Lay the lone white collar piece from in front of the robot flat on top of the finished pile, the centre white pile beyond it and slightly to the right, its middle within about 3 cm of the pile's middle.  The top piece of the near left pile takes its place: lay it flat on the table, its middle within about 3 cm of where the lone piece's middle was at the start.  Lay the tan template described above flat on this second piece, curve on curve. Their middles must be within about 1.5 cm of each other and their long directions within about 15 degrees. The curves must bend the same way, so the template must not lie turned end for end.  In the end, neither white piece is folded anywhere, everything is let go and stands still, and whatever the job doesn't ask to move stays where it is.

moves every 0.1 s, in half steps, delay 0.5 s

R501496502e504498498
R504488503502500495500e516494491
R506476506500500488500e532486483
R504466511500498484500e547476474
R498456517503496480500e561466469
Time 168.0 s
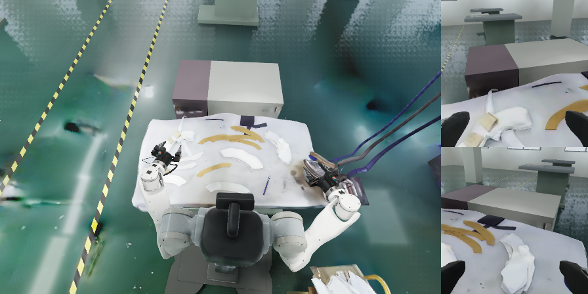C559 R615757375468527591594497534083e586781275 L440759407527529592596502471083e446785288

R487454523502494478500e569454464
R471454527499492478500e577442465
R456458533497490479500e584428470
R438468536494486481500e585416476
R420486537489482483500e585404488
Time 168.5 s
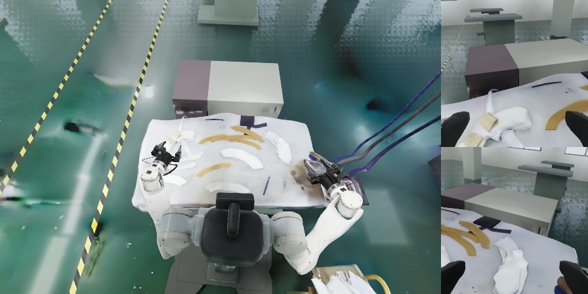C559 R616749377470528591593487535083e595775271 L440759407527529592596502471083e446785288

R404506537485482485500e580396500
R392528532481482486500e573390512
R382552521475480488500e566386528
R379574507469482490500e554388544
R382596492465484490500e543394558
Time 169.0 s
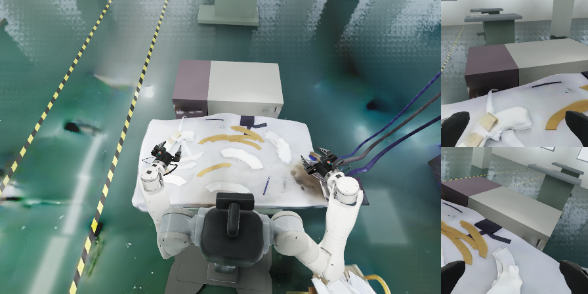C559 R604738386466534587585472544083e614757266 L440759407527529592596502471083e446785288

R385610474463484491500e531402570
R396620456460486490500e520412578
R408624441458488486500e510424586
R423618430460490485500e500438587
R436610421462490484500e493450583
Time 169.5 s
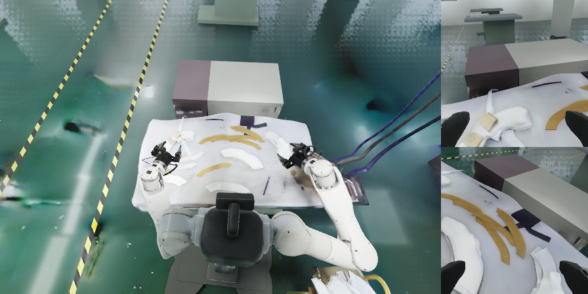C559 R575750391458555572575477562083e630730274 L440759407527529592596502471083e446785288

R454596420468492483500e488460577
R466582425473492483500e485472568
R474568432477492487500e485482556
R484548450484494491500e488488541
R492528468488498495500e493494524
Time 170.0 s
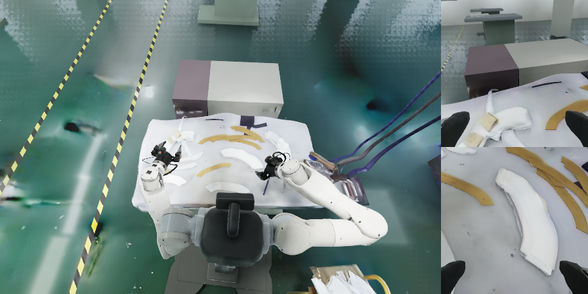C559 R554779377460580544567493573083e633712293 L440759407527529592596502471083e446785288

R497512486494500497500e497498511
R501502497
hold
hold
hold
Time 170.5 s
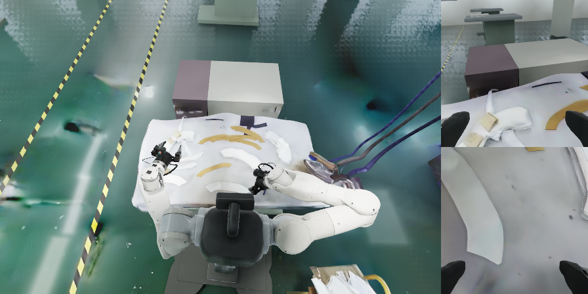C559 R548794363467590527563500577083e630706306 L440759407527529592596502471083e446785288

L499500498e496498497
L495500496500502504500e482496492
L491502491499504510500e464490483
L489502488497504515500e445482475
L490502485496506518500e431474469
L498502483495510521500e418462467
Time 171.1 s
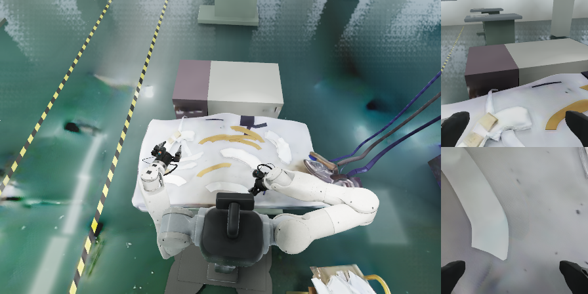C559 R548794362467591526563500577083e630706307 L440759407527529592596501471083e444784287

L504504482494514522500e411450467
L512508480492518523500e406436470
L521514480487520523500e403422473
L531518478485522522500e404410482
L545526473484524520500e409400493
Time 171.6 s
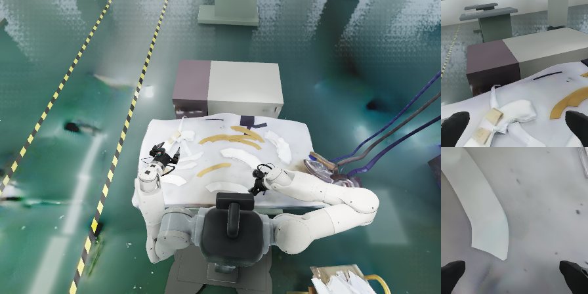C559 R548794362467591526564500577083e630706307 L438759404528535590593513466083e431778281

L554536470481526520500e418392504
L563542465478526519500e427388522
L567550461475526516500e440386535
L573558453474526514500e453390548
L571564447473526513500e465396558
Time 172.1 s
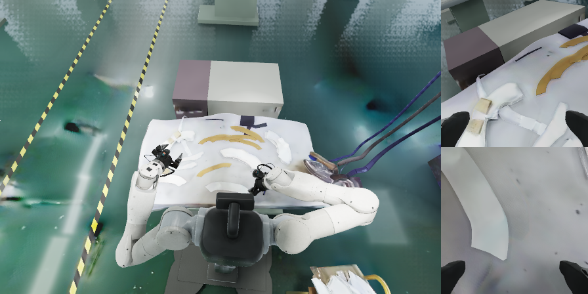C559 R548794362467591526564500577083e630706307 L445763399536550579581525447083e408758277

L571566438469524510500e479406566
L564564438471522509500e489418572
L558562436473520508500e498430572
L550556438475516509500e505444568
L543548442479514507500e509456561
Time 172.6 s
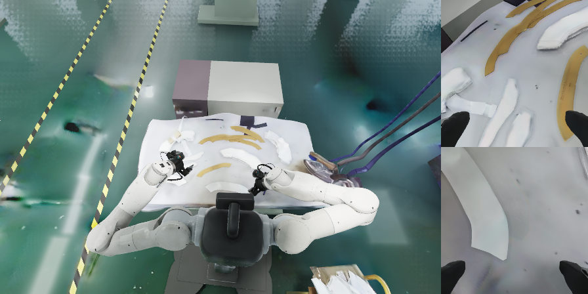C559 R548794362467591526564500577083e630706307 L462776388544570556563520425083e393731286

L532538450482510505500e511466549
L523528462487508505500e509478538
L513518474492506502500e505488522
L506506490e502496508
hold
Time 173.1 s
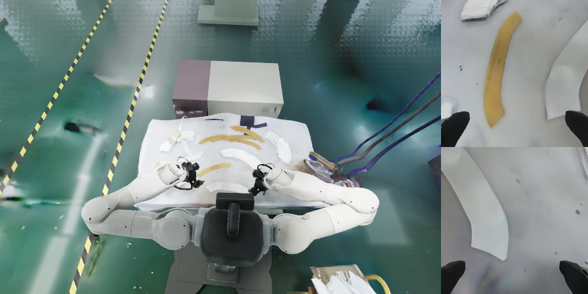C559 R548794362467591526564500577083e630706307 L476791373545584530548505413083e392713302

hold
hold
hold
R494510501500498500460 L508510502498500501460
R488522502500498500460 L514520504498500501460
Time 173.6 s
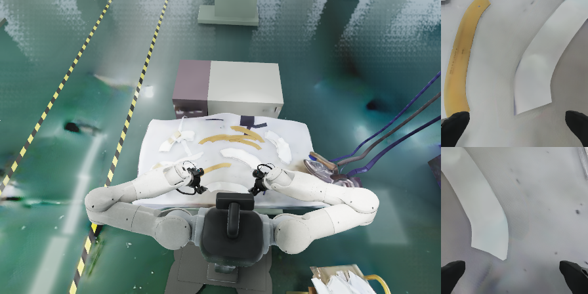C559 R548794362467591526564500577083e629706308 L479795368545586523545500411083e393709309

R485526501500500500460 L510524510501500502460
R485526501500500500478 L509524509500500500479
R485526501500498500490 L509524509500500500491
R485524501 L509524509
R488520502 L509520509
R493512499 L503512505
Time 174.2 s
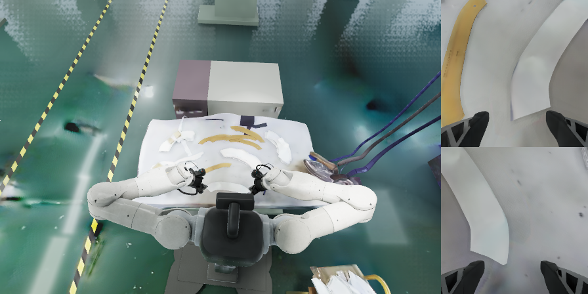C559 R546797363467591527564500577038e628706311 L482797368545587522545500411038e395707314

R496512500e489486517 L500512504
R496514500e486486521 L500514504
R500516500 L500516504
R500516500 L500516504
R499516498 L499514503
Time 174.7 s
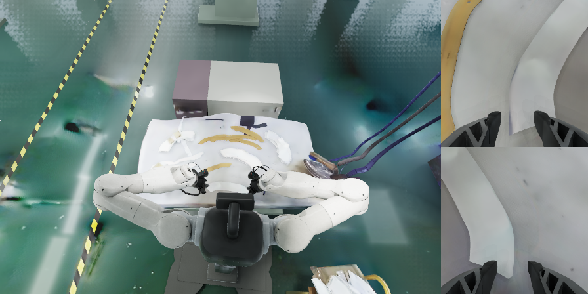C559 R543802363467591527563500578029e625706317 L485802369545587522544500410029e398706321

R499514498 L499512503
R497512499e487490518 L498512505
R497512499e486486519 L498512505
R500510500 L497510504
R500510500 L499508503
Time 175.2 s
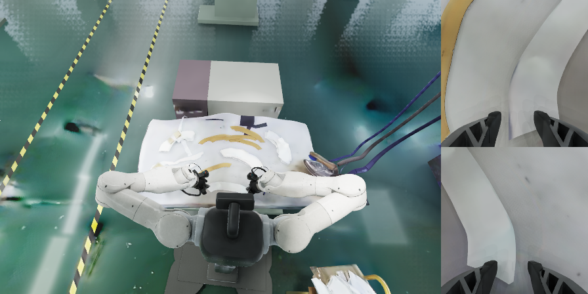C559 R542806364467590527563500577029e623704321 L485806370545587522544500410029e399706323

R499510498 L500508504
R499510498 L500510504e510490515
R499510498 L497510504e510490515
R500510500e486488517 L495510503
R499512498e485486518 L497510504
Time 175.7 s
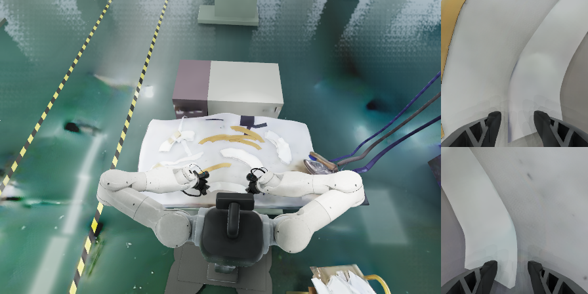C559 R542808364467590527563500578029e621703324 L485808370545587522544500410029e400706325

R500510500 L499510503
R499510498 L499510503
R499508498 L497506504
R499504498 L497504504
Re494492506 L497502504e507492508
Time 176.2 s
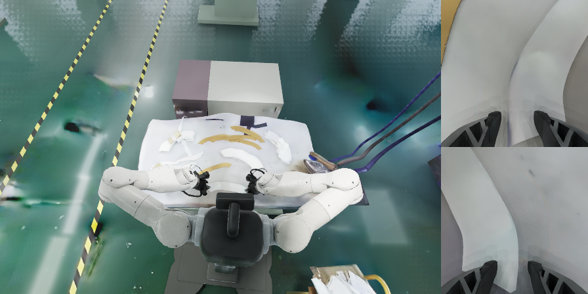C559 R541810364467590527563500578029e620703326 L486810370545587522544500410029e402706328

L497502504e506492506
L495502503
L495502503
L496502502
L496502502
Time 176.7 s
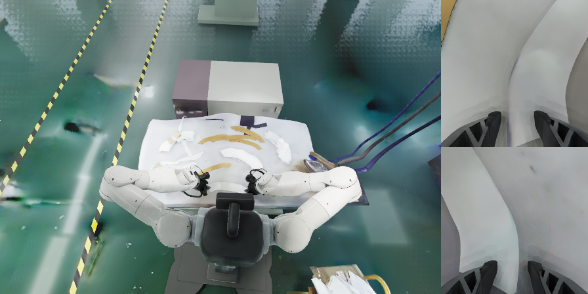C559 R541812364467590527563500578029e619703328 L486811370545586522544500410029e403706329

hold
hold
hold
hold
hold
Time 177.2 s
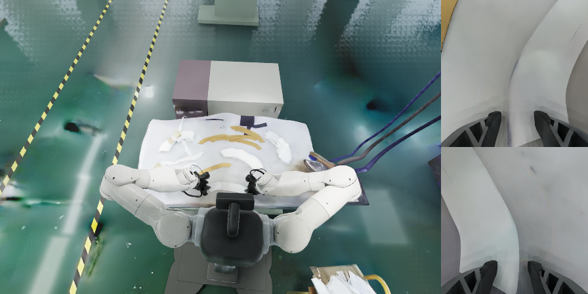C559 R541812364467591527563500578029e618702328 L486811370545586522544500410029e403705329

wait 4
R500500500500500500472 L499502498500500500472
R500500500500500500472 L499502498500500500472
R500500500500500500485 L499502498500502500485
R500500500500500500493 L502500495498502501493
R500500500500500500493 L502500495498500501493
R500500500500500500493 L502502495500500500493
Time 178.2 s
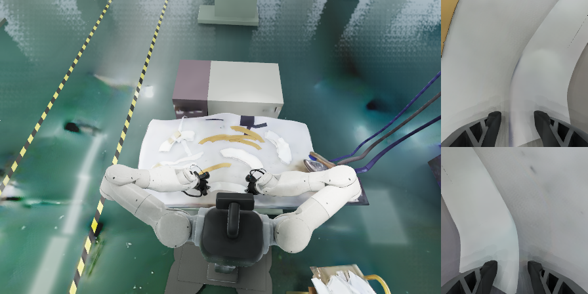C559 R541812364467591527563500578016e618702328 L486812371545586522545500411016e403705329

R500492500 L502492495
R500482500 L504482495
R496474500 L507476496
R492474502 L512472500
R490474503 L512470500
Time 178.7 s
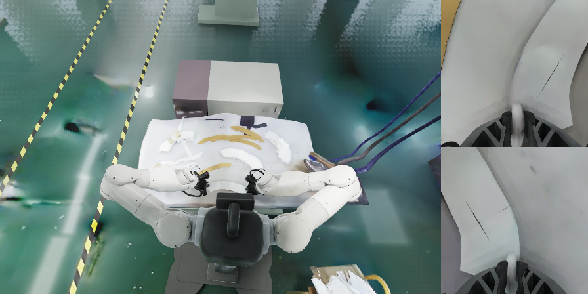C559 R541812364467591527563500578009e618701328 L486812371544587523545501411009e403705329

R492472502 L512468500
R494472501 L510470501
R495472503 L508470502
R496472502 L508470502
R496472500 L508468502
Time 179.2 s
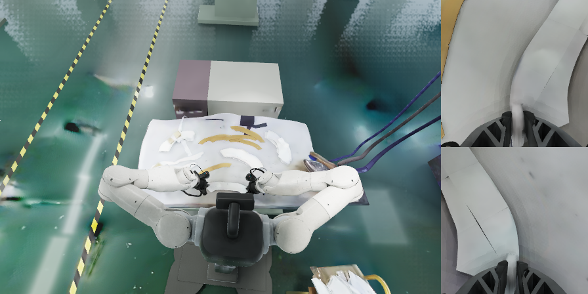C559 R541807364468591526563500578009e619700326 L486808370543587522545501411009e402703327

R494482501 L507478501
R494490501 L507488501
R496496500 L507494501
R496496500 L507494501
R496496500 L507494501
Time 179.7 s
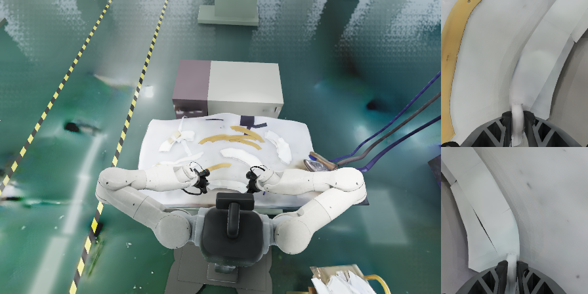C559 R541801364468591526563500577009e620697324 L486802370544587522545500411009e401702325

R496496500 L506494499
R497496499 L504496500
hold
hold
hold
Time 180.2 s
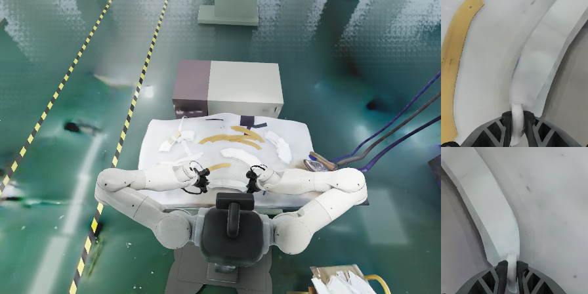C559 R541801364468591527563500578009e620697323 L486801370544587523545501411009e400702324

R503496505 L505496509
R507494512500502500493 L507494517
R510492518 L507492521500502500493
R511492519502504499493 L507494521
R511492519502506499493 L508494523
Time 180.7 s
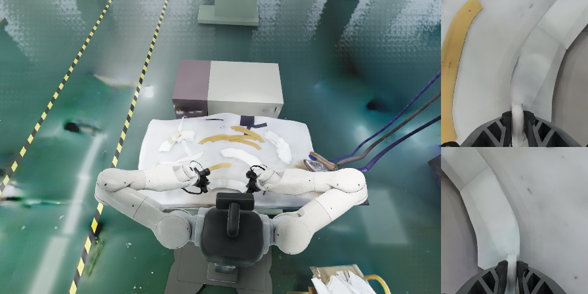C559 R540800364467591527563500578009e621697323 L487800370545587523544501410009e401701324

R512492518 L507494521
R513492520500504500493 L509494520500502500493
R512492518 L509494520
R512494518502504499493 L508496523
R512496518502506499493 L508498523
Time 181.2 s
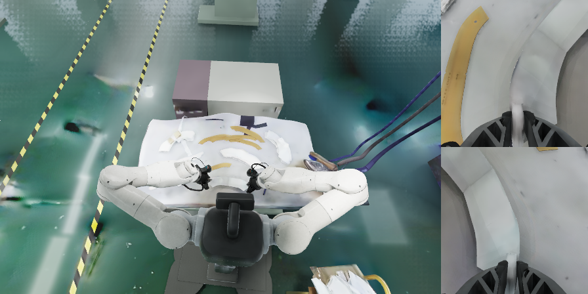C559 R542799366467591527565500576009e621696322 L489798375545586522544500410009e403700327

R512498518 L508500523501502502493
R514498522502504499493 L510500522
R512500521502504499493 L510500522
R512500521502504499493 L508502523498502501493
R511500517499504498493 L508502523
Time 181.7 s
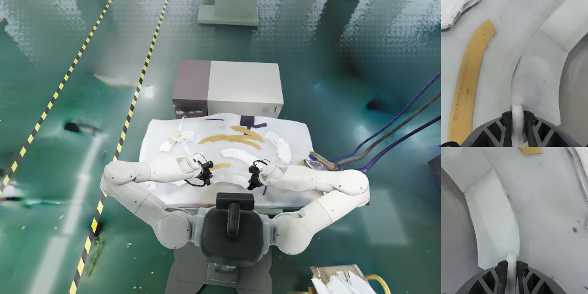C559 R544797370468591528567501575009e621696321 L491797380546586522543500410009e406698331

R511502517499504498493 L509502525
R510502518500504500493 L510502522
R510502518 L510502522500502500493
R511500517500504500493 L510500522
R511500517 L508500523
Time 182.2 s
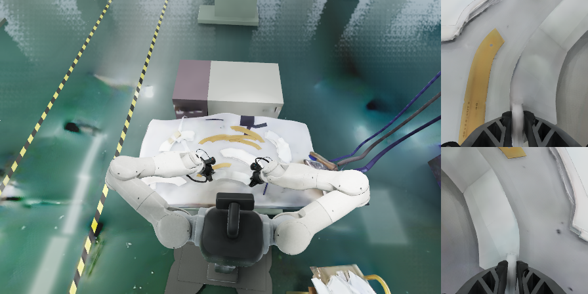C559 R547797374469591529569500572009e621696321 L494796385545587520541500409009e410697336

R511502517500504500493 L508502523
R511502517500506500493 L508502523
R511502517 L511502524500502500493
R511500519501504497493 L511500524
R511500519 L508502523
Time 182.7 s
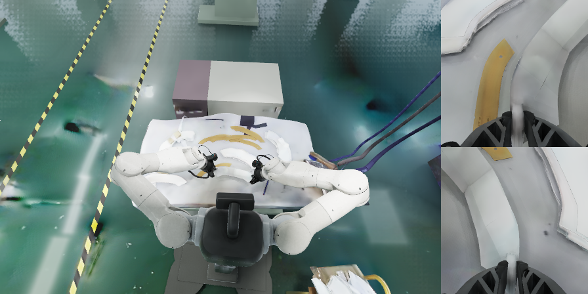C559 R549797378470590530571500570009e621696321 L497796391546587520540500409009e414697340

R511502517502504499493 L510502522501502502493
R511502517 L510502522
R511502517500504500493 L511500524
R512502518 L509500525
R511502517499504498493 L510500522
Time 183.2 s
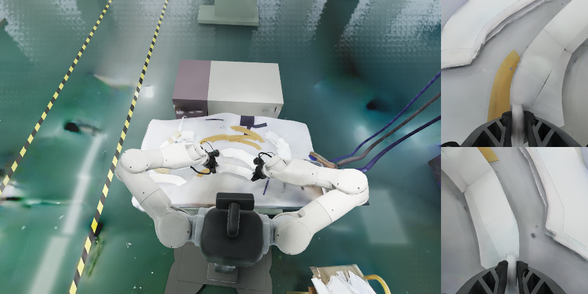C559 R551796382471591531573500568009e621696322 L499796396546587519540499408009e418697343

R511502517 L510502522500502500493
R511500517501504497493 L510502522
R511502517500504500493 L509502525e526490513
R512502518500504500493 L511500524e528490514
R512502518500504500493 L508500523501502502493
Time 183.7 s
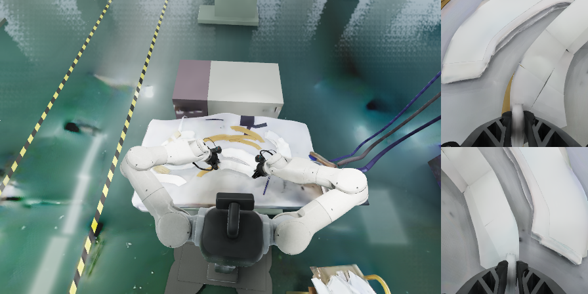C559 R553797385472591532575501566008e620696322 L502796402546587519539500408009e422697346

R510500518502504499493 L506500524
R509502516499504498493 L508504523
R511502517499504498493 L511502524
R512500518 L511502524500502500493
R511502517500504500493 L511500524
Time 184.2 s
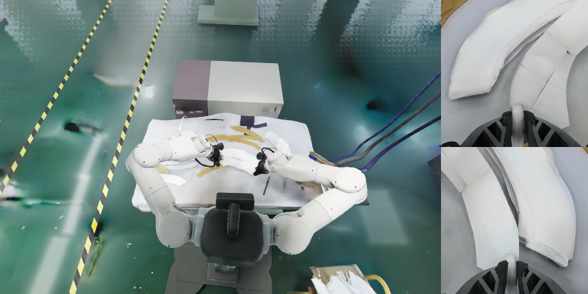C559 R555797389473590533577501563008e620696323 L505796407547587518537500407009e427697350

R510502518 L509500525e529492511
R509502516502504499493 L510500522e531490510
R510500518502504499493 L506502524503502501493
R512502518499504498493 L506502524
R512500518499504498493 L507504521
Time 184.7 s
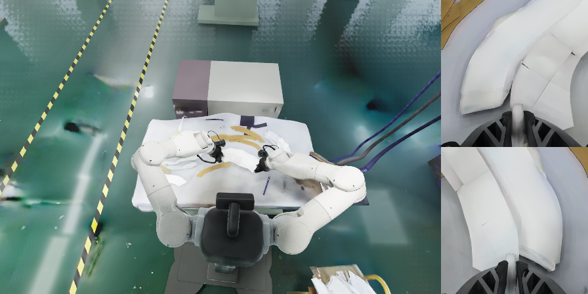C559 R557797393474591533579500561008e619695324 L507796412547587517536499407009e432697352

R510500515500504500493 L510500522
R510502515500504500493 L511500524501502502493e531498510
R510502518500504500493 L511502524e535498510
R510502518500504500493 L506502524
R510502518 L506502524
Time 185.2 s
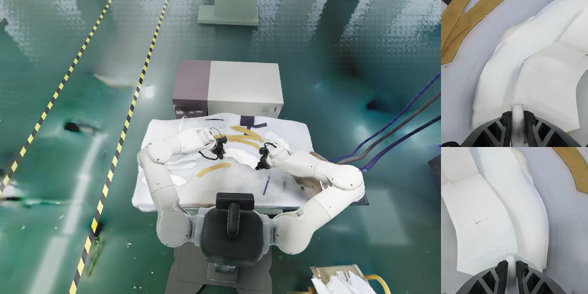C559 R560797397475591534581500558008e618696326 L510796417547586518535500406009e438697355

R509506516500504500493 L509508520498502501493
R509508516 L509510520
R510512515501504497493 L508512523
R510514515 L509512520e532506508
R508510510 L507508512e527498503
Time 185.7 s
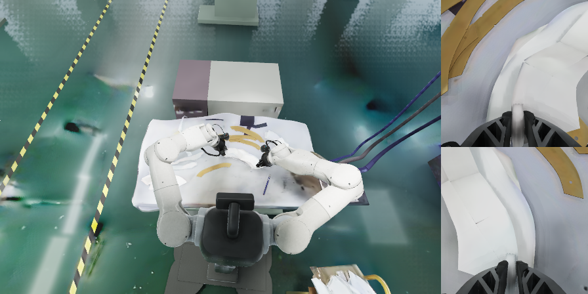C559 R562797401476591535583501556008e617696327 L513796423547586517534500406009e444698357

R507510508500502500493 L499510510
R505514509 L500512512
R504514507 L504514507
R503514505 L503514505
R502514504502502499493 L500514504
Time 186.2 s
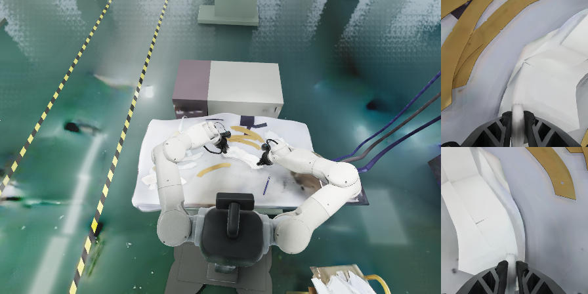C559 R563799404477591535584500554008e616697329 L515799427548587516533499406009e450701359

R504514503 L498516501e520500503
R503512501 L498514501e522496502
R505510502 L497510504
R508510502 L496508505
R508510502 L496512502
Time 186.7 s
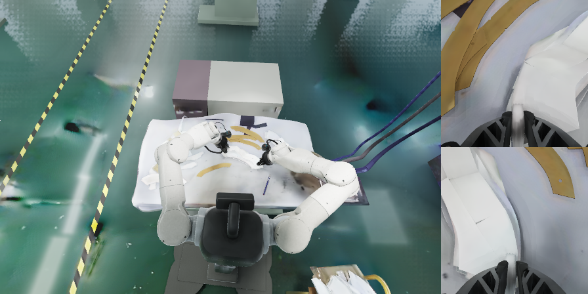C559 R564802405477590536585501553008e615698330 L516801429547586516533500406009e452702360

R506512499 L498512501
R506512499 L498512501
R507512501 L498510501e517496502
R505510502 L497510499e519496501
R504512500e490494510 L496508502
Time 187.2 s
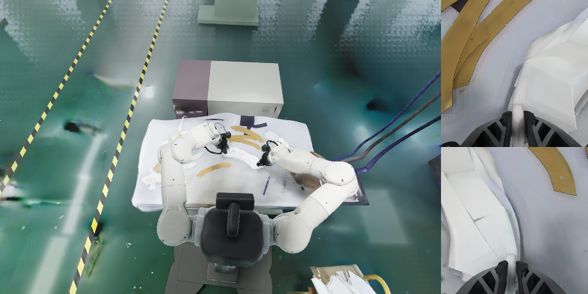C559 R564804405477590536585501553008e615699331 L515804429547586516533500406009e455703360

R504512500e490494510 L497508504
R506510499 L498510501
R504510500 L497512499
R504510500 L497512499
R504508500 L496512497e514500501
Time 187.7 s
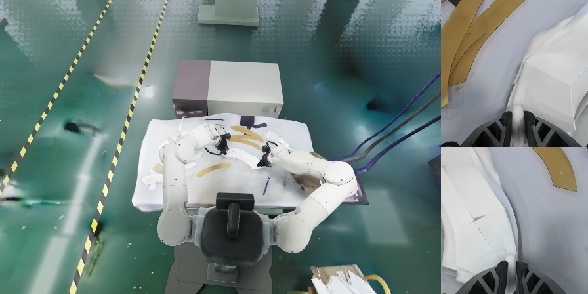C559 R564806405477590536585501553008e615700331 L515806429547587516533500406009e457704360

R504506500 L498510496e514498501
R504506498 L497510495
R504506498 L497510495
R504506498 L497510495
R504504498 L497510495
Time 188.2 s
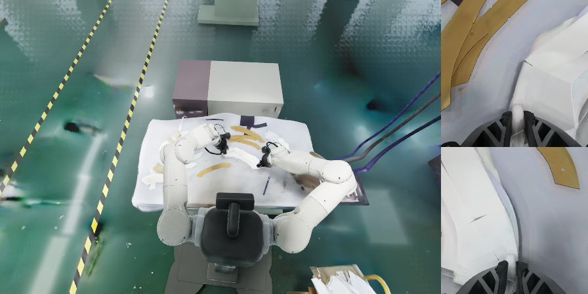C559 R564807405477590537585500553008e614699332 L515807430548586517534500406009e458704360

R504504498 L497510495
R504504498 L497510495
R504504498 L497508495
R504504498 L497508495
R504504498 L497508495
R504504498 L497508495
R504504498 L497508495
R504504498 L497508495
R504504498 L495508496499512503493
R504504498 L495508496499524503493
R504504498 L495508498498526501493
R504504498 L495508498500526500493
R504504498 L496508497501516502493
R502504499 L497508499
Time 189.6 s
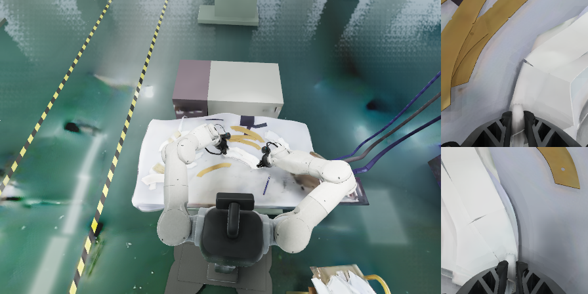C559 R565808405477590537585500553008e614700333 L515807430548586516530500405009e459705361

R502504499 L501506497
R501502497 L501502497
hold
hold
hold
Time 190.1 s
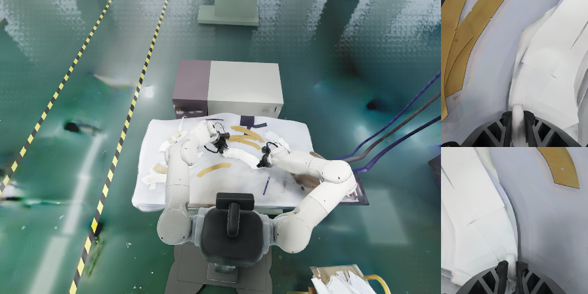C559 R565808405477590537585500553008e614700333 L514807430550587508514501401009e461708361

hold
R501500497499500498515 L502500499500500500515
R502498499499500498515 L502498499500500500515
R500496500500500500512 L502496499500500500511
R496490502 L499492503
R497480504 L497482504
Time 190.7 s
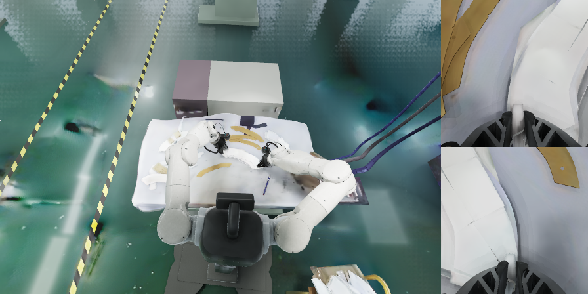C559 R565808405477590537585500553008e614700333 L514808430549587507514500401009e461709361

R498468505 L499472503
R497464506 L497470504
R497464506501500502508 L497470504499498498509e507474496
R497464506501500502508 L497468504499498498509e507474496
R495460507501500502505 L497468504501500502505
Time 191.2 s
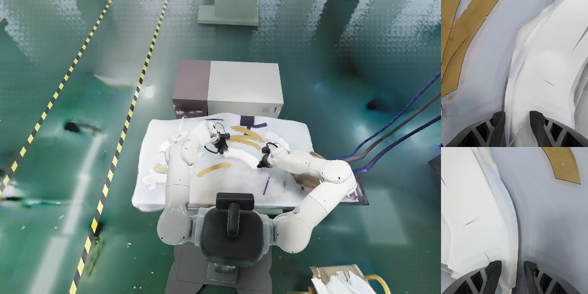C559 R565808404478591535585500553022e614699332 L515806429549587507513500401022e462707361

R492460507 L498468501
R493470508 L498480501
R495484507 L497492504
R496492505 L496498502
R496492505 L496498502
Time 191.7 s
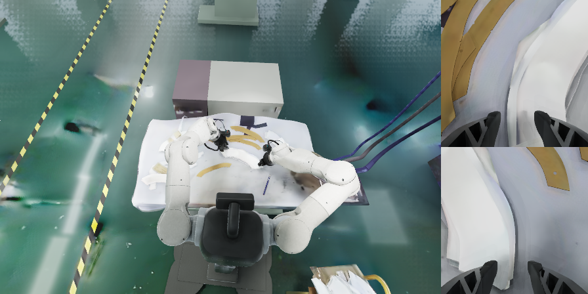C559 R566801404479591535585500552029e615696330 L515799429549587507514500401030e462702360

R494492506 L497498504
R494492506 L496496505
R496494505 L497496504
R497496504
R499498503
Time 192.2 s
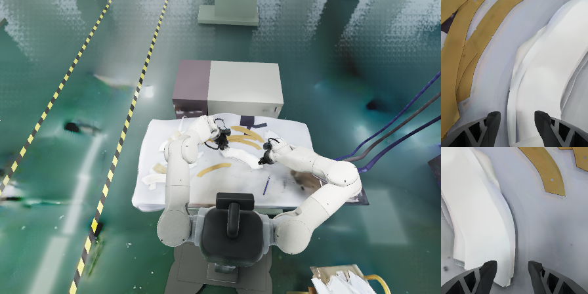C559 R566798404479591535585500552030e615695329 L515797429549587506513500401030e462700360

hold
hold
hold
L491498500e493498499
L464492497502506499500e474492498
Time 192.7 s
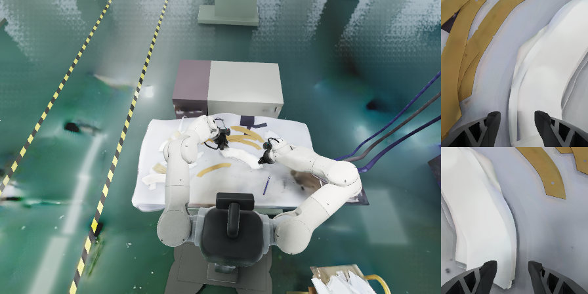C559 R565797405478591535585500553030e615695329 L514796429549587507514500401030e460699359

L427486492503512501500e451486493
L395480480500518500500e427480488
L377474463500522500500e412476480
L363472445500526500500e399474469
L361472426497532499500e392480457
L361478409496536497500e392488448
L367482399496538497500e396492439
L378488394497538499500e402498433
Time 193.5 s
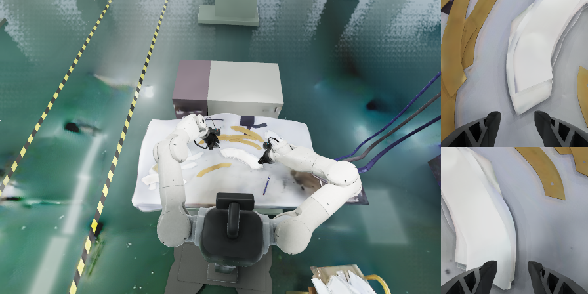C559 R565797405478591535585500553030e615695329 L493793426549587502502502400030e447696356

L395492396499536498500e414506431
L411496405499534498500e428510435
L429500420499530498500e444514444
L449502441502522499500e460512456
L472502465500514500500e477508474
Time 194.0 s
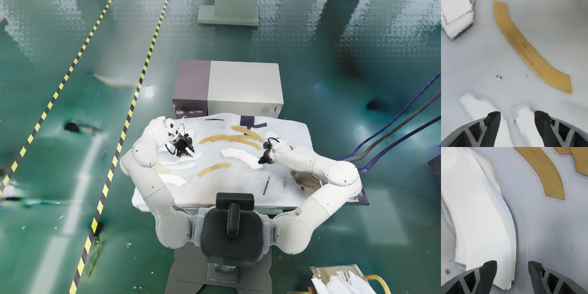C559 R565797405478591535585500553030e615695329 L457787403547587485469500405030e421693343

L490500485500506500500e492502490
L498500496
hold
hold
L497502499
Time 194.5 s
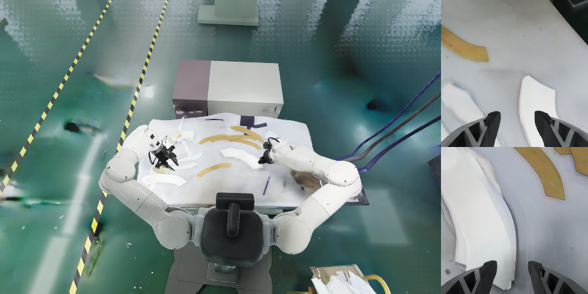C559 R565797405478591535585500553030e615695329 L440787385543587474449500414030e407695331

hold
L511528492498502501500
L525554484498506501500
L524544482498506501500
L517540486500506500500
L516546491
L517548489497506499500
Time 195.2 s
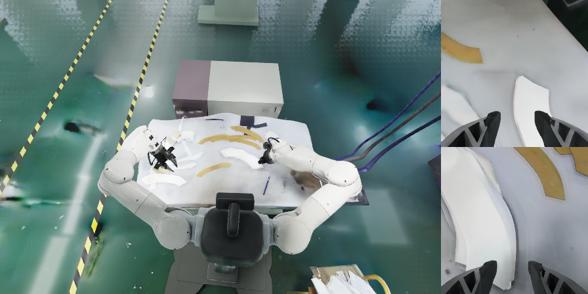C559 R565797405478591535585500553030e615695329 L440789385543587475448501414030e406696330

L511526494
L504520500
L504522500
L505524497
L504520500
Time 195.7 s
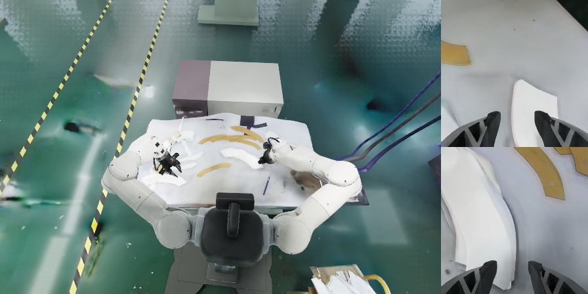C559 R565797405478591535585500553030e615695329 L445801381542586472444500417030e408699333

L503516501
L503512501
L503512501
L504512503
L503512501
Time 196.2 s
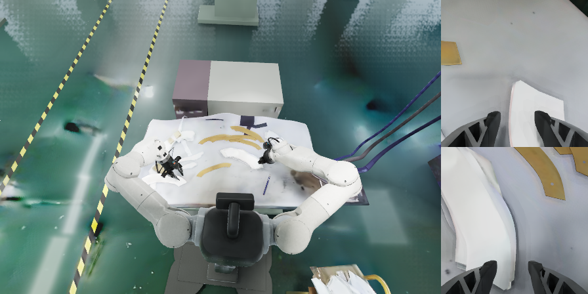C559 R565797405478591535585500553030e615695329 L446807380542586472444500417030e409701336

L503508501
Le509492509
Le509492509
hold
hold
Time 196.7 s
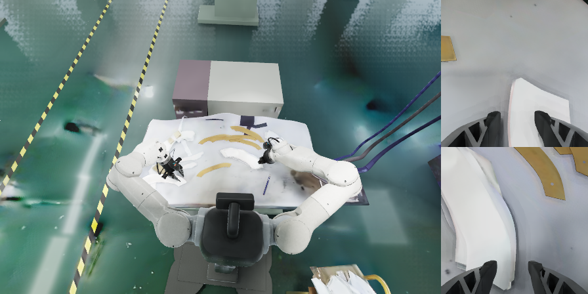C559 R565797405478591535585500553030e615695329 L446810380542586472444500417030e410702337

hold
L501500502501500502471
L501500502501500502471
L500500500500500500484
L499500498498500501493
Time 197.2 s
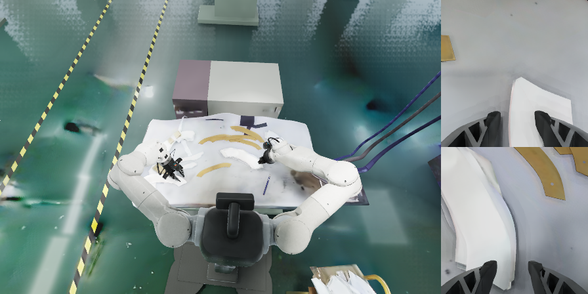C559 R565797405478591535585500553030e615695329 L447810380542586472444500417030e411702338

L499500498498500501493
L500500500500500500493
L500476500
L500450500
L501426502
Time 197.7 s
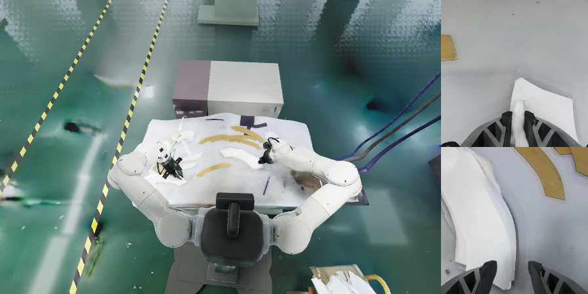C559 R565797405478591535585500553030e615695329 L447810380541587472444500417009e411701338

L502418499
L503448501
L503484501
hold
hold
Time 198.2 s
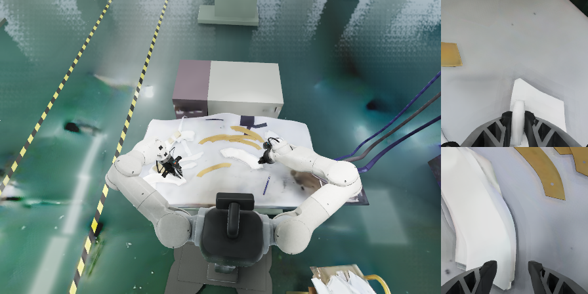C559 R565797405478591535585500553030e615695329 L446802380541587472444500417009e410699336

hold
hold
L513468495
L527436492
L547416490
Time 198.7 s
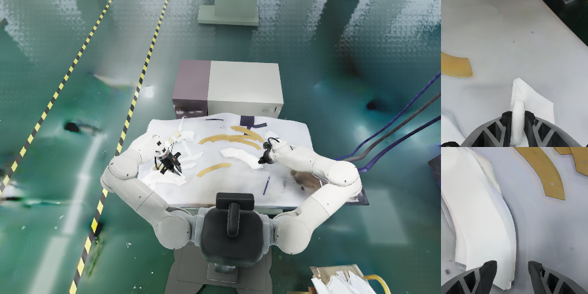C559 R565797405478591535585500553030e615695329 L447795380541587472444500417009e408694332

L559416483
L574424477502504499493
L582432475502506499493
L580456475500506500493
L572476477
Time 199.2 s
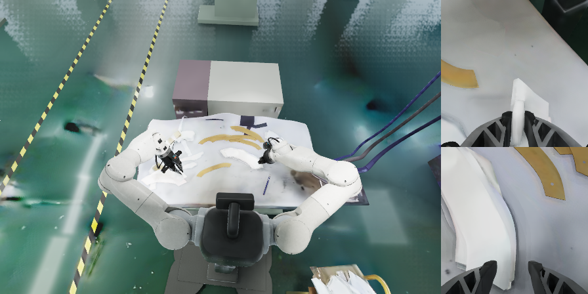C559 R565797405478591535585500553030e615695329 L451785379541587472444499417009e408690330

L567486477
L567496477502504499493e527476515
L567510477e530480522
L564516476501504502493
L567522484
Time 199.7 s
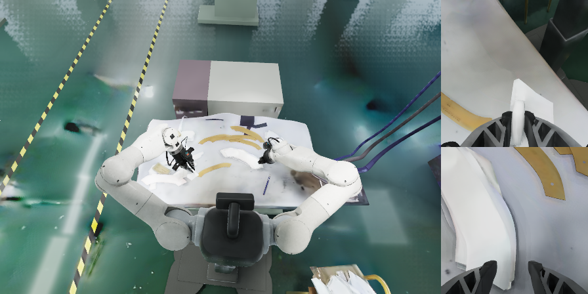C559 R565797405478591535585500553030e615695329 L470772373541586471443499418009e410682327

L569528492500504500493
L564530497
L562534500
L560538506500502500493
L558540507
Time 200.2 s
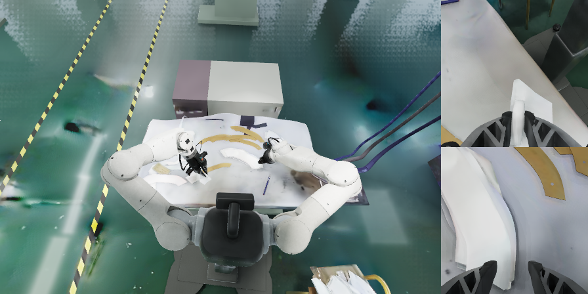C559 R565797405478591535585500553030e615695329 L487774368540587471441500419009e418679332

L558542509
L557546508
L556546506
L555546504
L557546503
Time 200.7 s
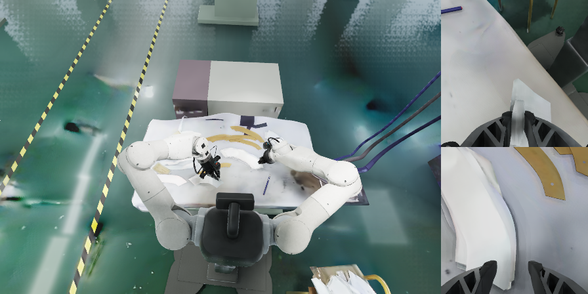C559 R565797405478591535585500553030e615695329 L503783367540587469440499420009e429681343

L556548501
L557546501
L557546501
L553540501
L535526501
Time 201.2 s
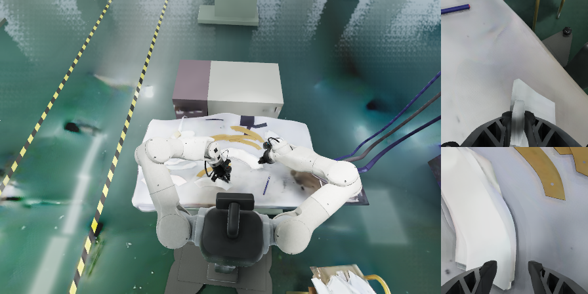C559 R565797405478591535585500553030e615695329 L516795368539587469440499420009e440688352

L530516502
L534516500e540504506
L535514497e543500504
L523512501
L519510506
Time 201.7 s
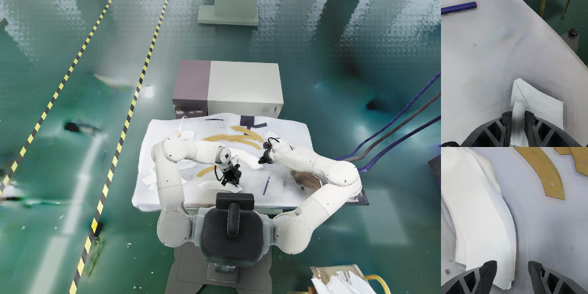C559 R565797405478591535585500553030e615695329 L528806367539587469440499420009e452696358

L517510502
L517506502e527496499
L518504499e529492498
L513504502
L513506502
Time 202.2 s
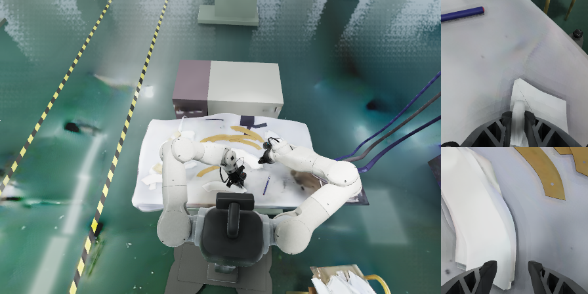C559 R565797405478591535585500553030e615695329 L534810367539587469440499420009e459698359

L513504502
L507502501e517494498
L505500502e514492497
hold
hold
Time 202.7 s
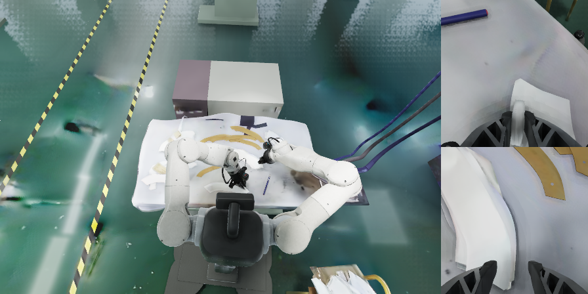C559 R565797405478591535585500553030e615695329 L538811367540587469440499420009e463698359

hold
hold
hold
hold
hold
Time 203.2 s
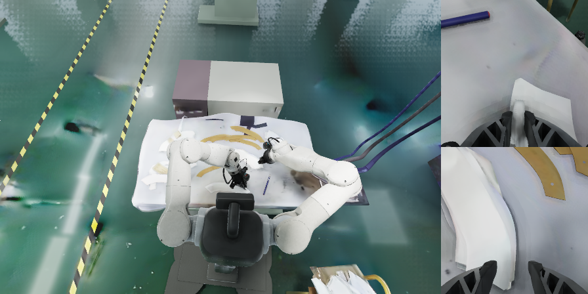C559 R565797405478591535585500553030e615695329 L539811367540587470440500420009e465697359

L500498500500500500515
L500498500500500500515
L500496500500500500511
L499494498
L499466498e504466491
L498442496e499450485
L471446502
L446460502
L438470504
L440476503500502500508
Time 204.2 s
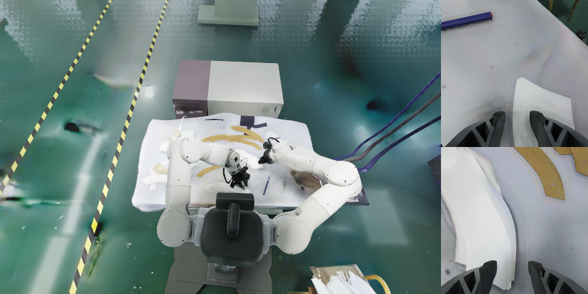C559 R565797405478591535585500553030e615695329 L539809367540587470440500420022e464695358

L433480503500502500508
L428482505498500501505
L428482505497500499505
L430484506
L430484506
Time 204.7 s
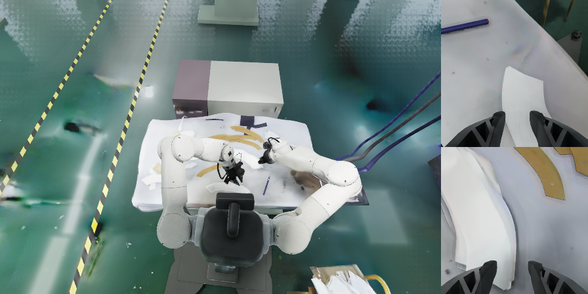C559 R565797405478591535585500553030e615695329 L528798369540587470439501421025e457685354

L430486506500500500505
L429488507500500500505
L429488507
L429488507
L430490509
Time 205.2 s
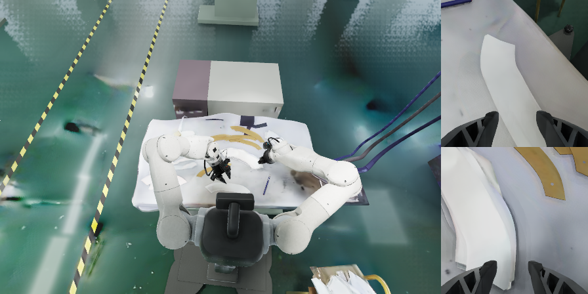C559 R565797405478591535585500553030e615695329 L509794371540587470439500421033e445681350

L428490510
L429488512
L429486512
L429486512
L458490507
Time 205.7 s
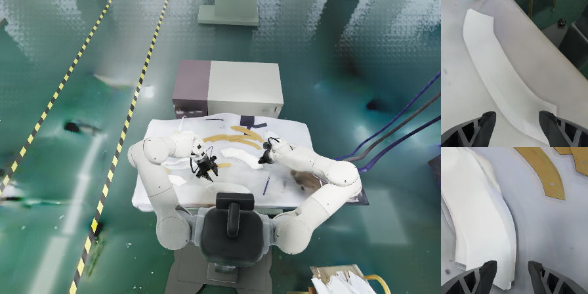C559 R565797405478591535585500553030e615695329 L491791373540587470439500421038e434679345

L459486504
L445476503
L436476508
L462484505e474504482
L462456502e472492470
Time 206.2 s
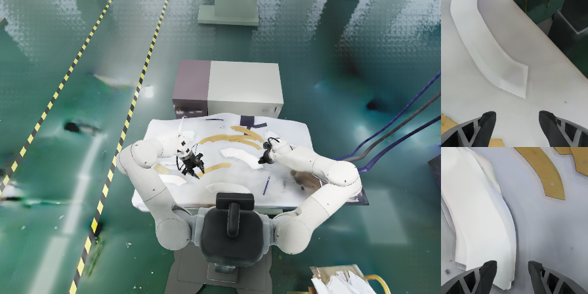C559 R565797405478591535585500553030e615695329 L475789376540587470439500421038e426679340

L454420503
L470442507
L490484503
hold
hold
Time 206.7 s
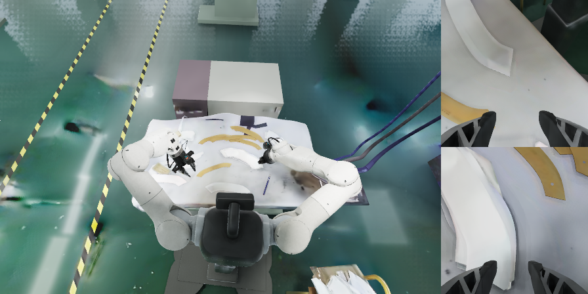C559 R565797405478591535585500553030e615695329 L463782376539586469439499421038e421678335

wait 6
L511500503499496498500e504498503
L539498517500484496500e511494508
L572498536503468494500e523490513
L595498548502456492500e532486517
L601502556501448493500e539486522
L594512560499440498500e545486523
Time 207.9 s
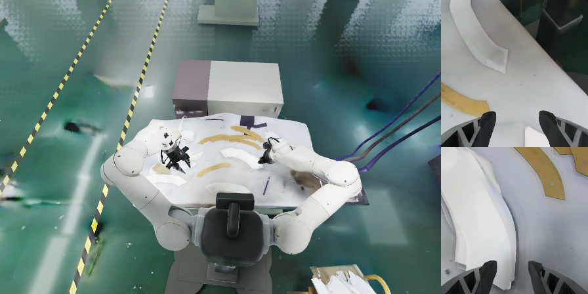C559 R565797405478591535585500553030e615695329 L459775377541586470440501420038e419675331

L577526553498438505500e549486523
L554538541496440514500e551488522
L531546527493444520500e551490522
L510546510492452523500e547492520
L496544497493464524500e540494515
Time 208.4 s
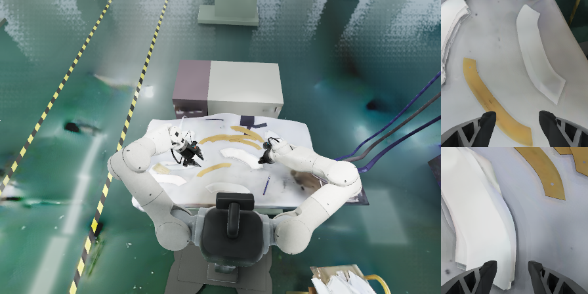C559 R565797405478591535585500553030e615695329 L482775391555583493481504402038e427673335

L490536490494474522500e531496510
L492522490496486514500e520498507
L498508496498496505500e508500502
hold
hold
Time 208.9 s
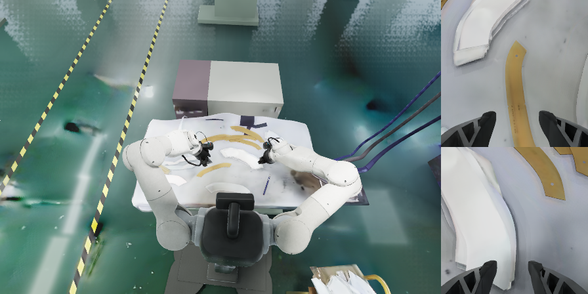C559 R565797405478591535585500553030e615695329 L488786397538592512529500404038e437670340

hold
hold
hold
hold
hold
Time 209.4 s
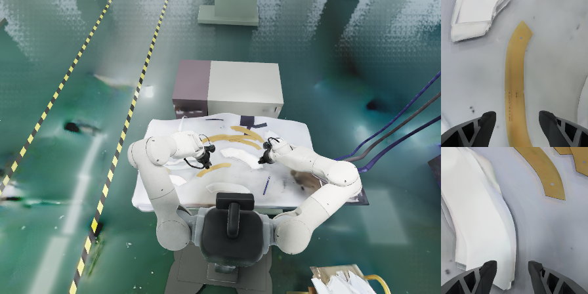C559 R565797405478591535585500553030e615695329 L487789396532594512535500406038e441671342

hold
L510526506500500500506
L522554511500502500506
L519546506
L515542507
L515546510502502499500
L512550505
L505526504
L504520503
L505522504
L504526500
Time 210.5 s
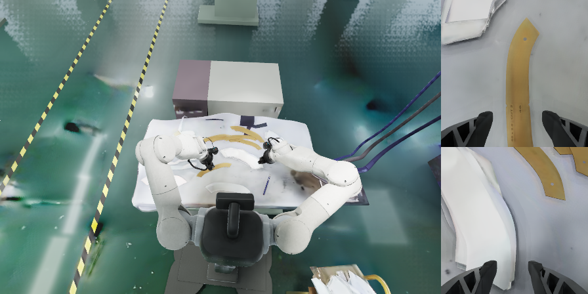C559 R565797405478591535585500553030e615695329 L492801398532594512534500406043e444677348

L504520503
L503516501
L501512502
L501512502
L503512501
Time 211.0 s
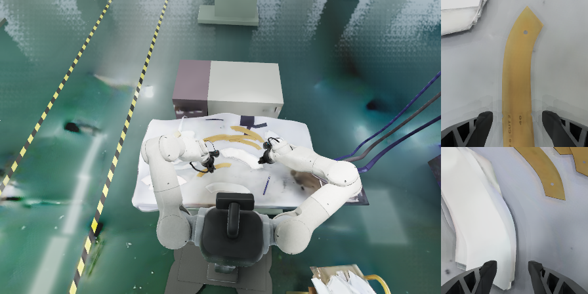C559 R565797405478591535585500553030e615695329 L493808399532594512534500406043e446683352

L503514501
L503508501
L499506498
L497506495
L497506495
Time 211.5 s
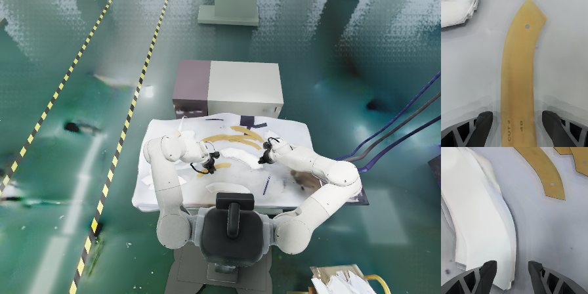C559 R565797405478591535585500553030e615695329 L493812399532594512533500406043e447686353

L497506495
L497506495
L497506495
L497506495
L497506495
L497506495
L497506495
L497506495
L497506495
L497506495
L497504495
L497504495
L497504495498502501475
L497504495498502501475
L496504497498500501485
L495504498498500501492
L495502498499500503492
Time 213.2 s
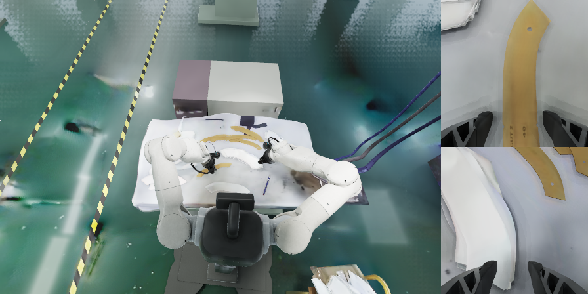C559 R565797405478591535585500553030e615695329 L494812400533594512533501406043e447686354

L496502497501500502492
L511480474500502500490
L525456450498506501490
L541460441499518498490
L545480441501530497490
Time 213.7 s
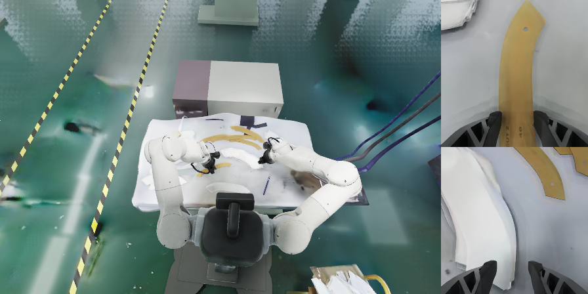C559 R565797405478591535585500553030e615695329 L494812399533594511533500405027e447685353

L543494437500532500490
L546494438500532500490
L543496442499532498490
L534496449499528498490
L526496461497520499490
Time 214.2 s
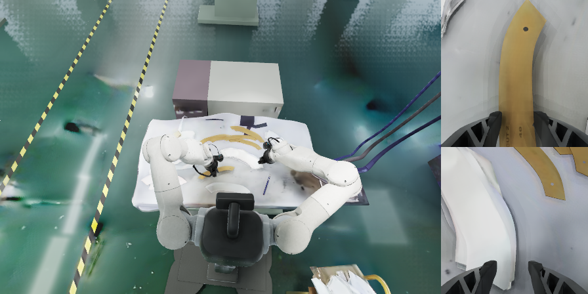C559 R565797405478591535585500553030e615695329 L500806389533594508521501402027e449680351

L523496467497514499490
L521498472500510500490
L519498476500506500490
L514496481499506498490
L511496487
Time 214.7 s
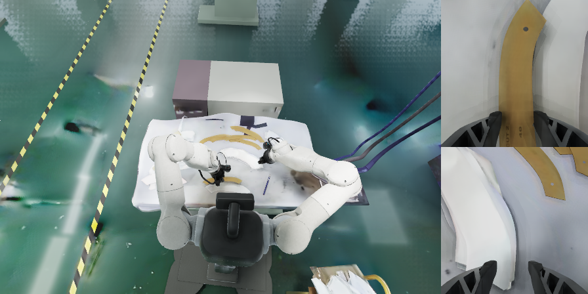C559 R565797405478591535585500553030e615695329 L508806376534594499497500400027e454678350

L511496487502504499490
L511496487
L510498485500504500490
L509498488
L507498492
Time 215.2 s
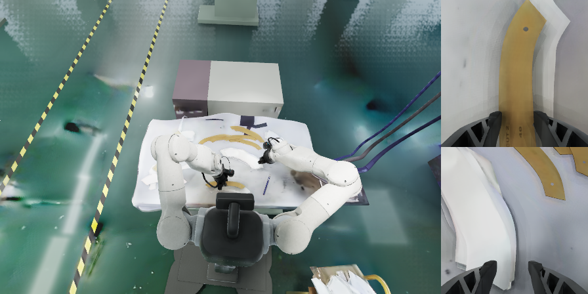C559 R565797405478591535585500553030e615695329 L512806371534594497491500400027e456677350

L504496495
L504496498
L504496500
L502498499
hold
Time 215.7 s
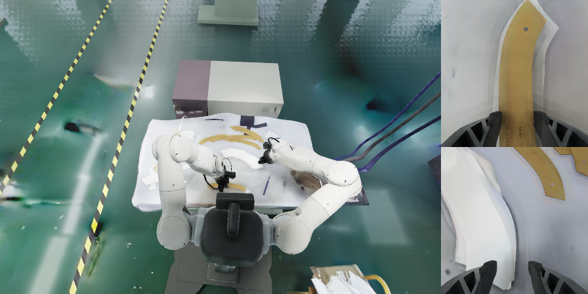C559 R565797405478591535585500553030e615695329 L514806368534594497489500401027e457677350

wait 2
L502506499
L504510498
L503514501
L504514503
L503514501
L501514502
L499508503
L499504503
L499502503
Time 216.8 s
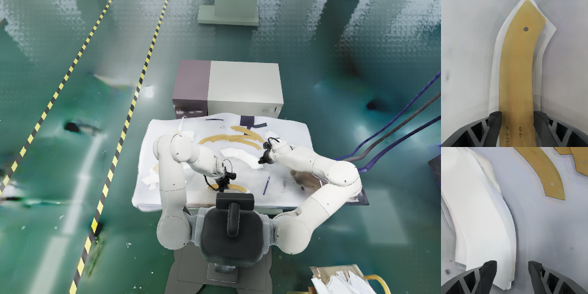C559 R565797405478591535585500553030e615695329 L515808368534594496489500401027e458678351

hold
hold
hold
hold
hold
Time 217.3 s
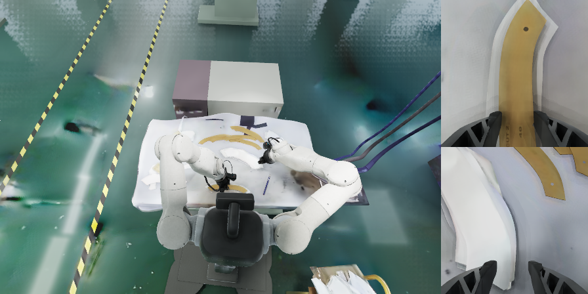C559 R565797405478591535585500553030e615695329 L515809367534594496489500401027e459679352

hold
L498498501500502500514
L500498500500502500512
L500494500500500500508
L501492502
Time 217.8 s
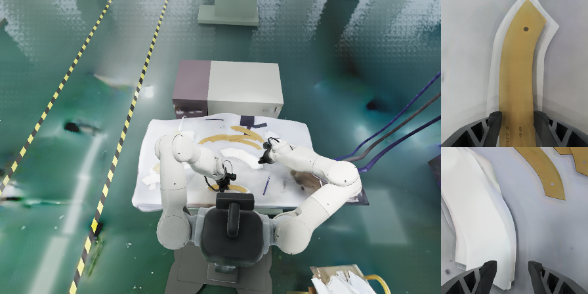C559 R565797405478591535585500553030e615695329 L515810367534594496489500401027e459680352

L500468500
L501446497
L477430504
L447430504
L434444509500500500505
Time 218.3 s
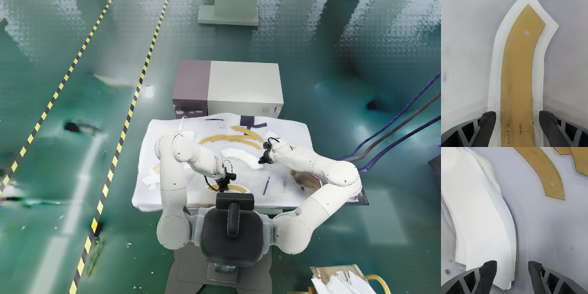C559 R565797405478591535585500553030e615695329 L515809368534594497489501401038e458677350

L437458505499500498505
L437464505
L462480502
L463480504
L447472504
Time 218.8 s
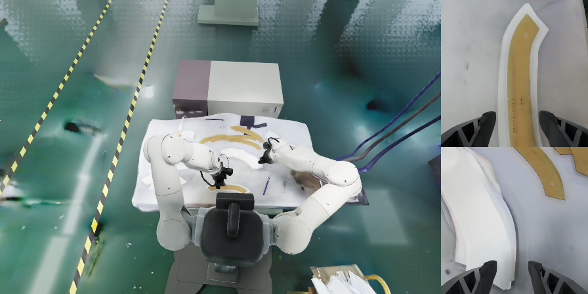C559 R565797405478591535585500553030e615695329 L506794369534594497488501401040e451669343

L435466511
L462480502
L462482502
L445478503
L439476509
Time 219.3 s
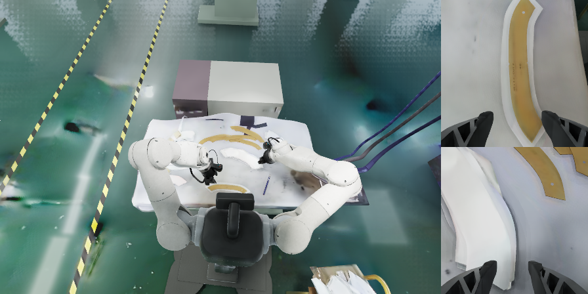C559 R565797405478591535585500553030e615695329 L493787371534594496488500401042e442664335

L461482508
L469488506
L466490505
L467490507
L475490505
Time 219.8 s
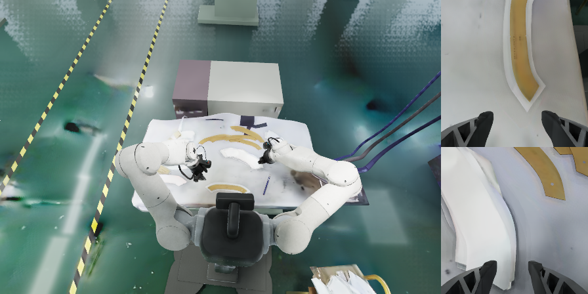C559 R565797405478591535585500553030e615695329 L480781373534594496488500401042e435661328

L479492503
L483494502
L485496501
L487496501
L487496501
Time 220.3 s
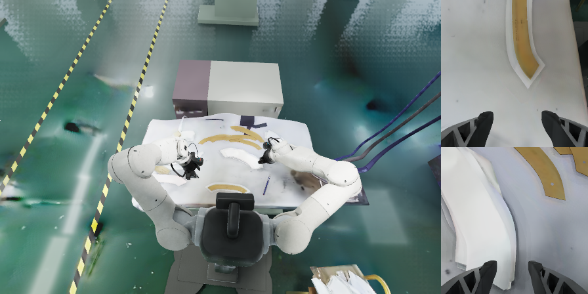C559 R565797405478591535585500553030e615695329 L472779374534594496488500401042e432660325

L488496502
L489496501
L496498500
hold
hold
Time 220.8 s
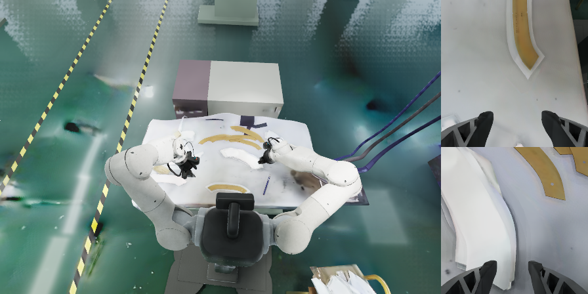C559 R565797405478591535585500553030e615695329 L468778374534594496488500401042e430660323

hold
hold
hold
hold
hold
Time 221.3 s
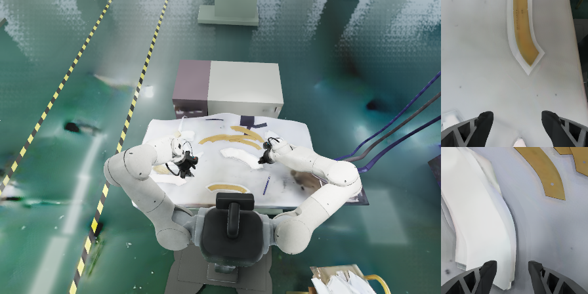C559 R565797405478591535585500553030e615695329 L467778375534594496489500401042e430660323

hold
hold
hold
hold
hold
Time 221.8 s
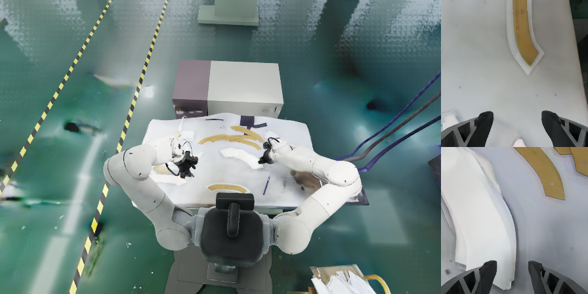C559 R565797405478591535585500553030e615695329 L467778375534594496488500401042e430660323

hold
hold
hold
hold
hold
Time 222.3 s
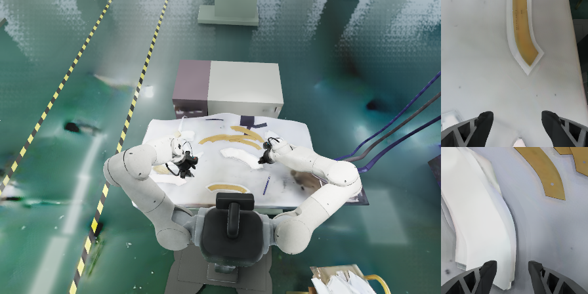C559 R565797405478591535585500553030e615695329 L467778375534594496488500401042e429660323

done
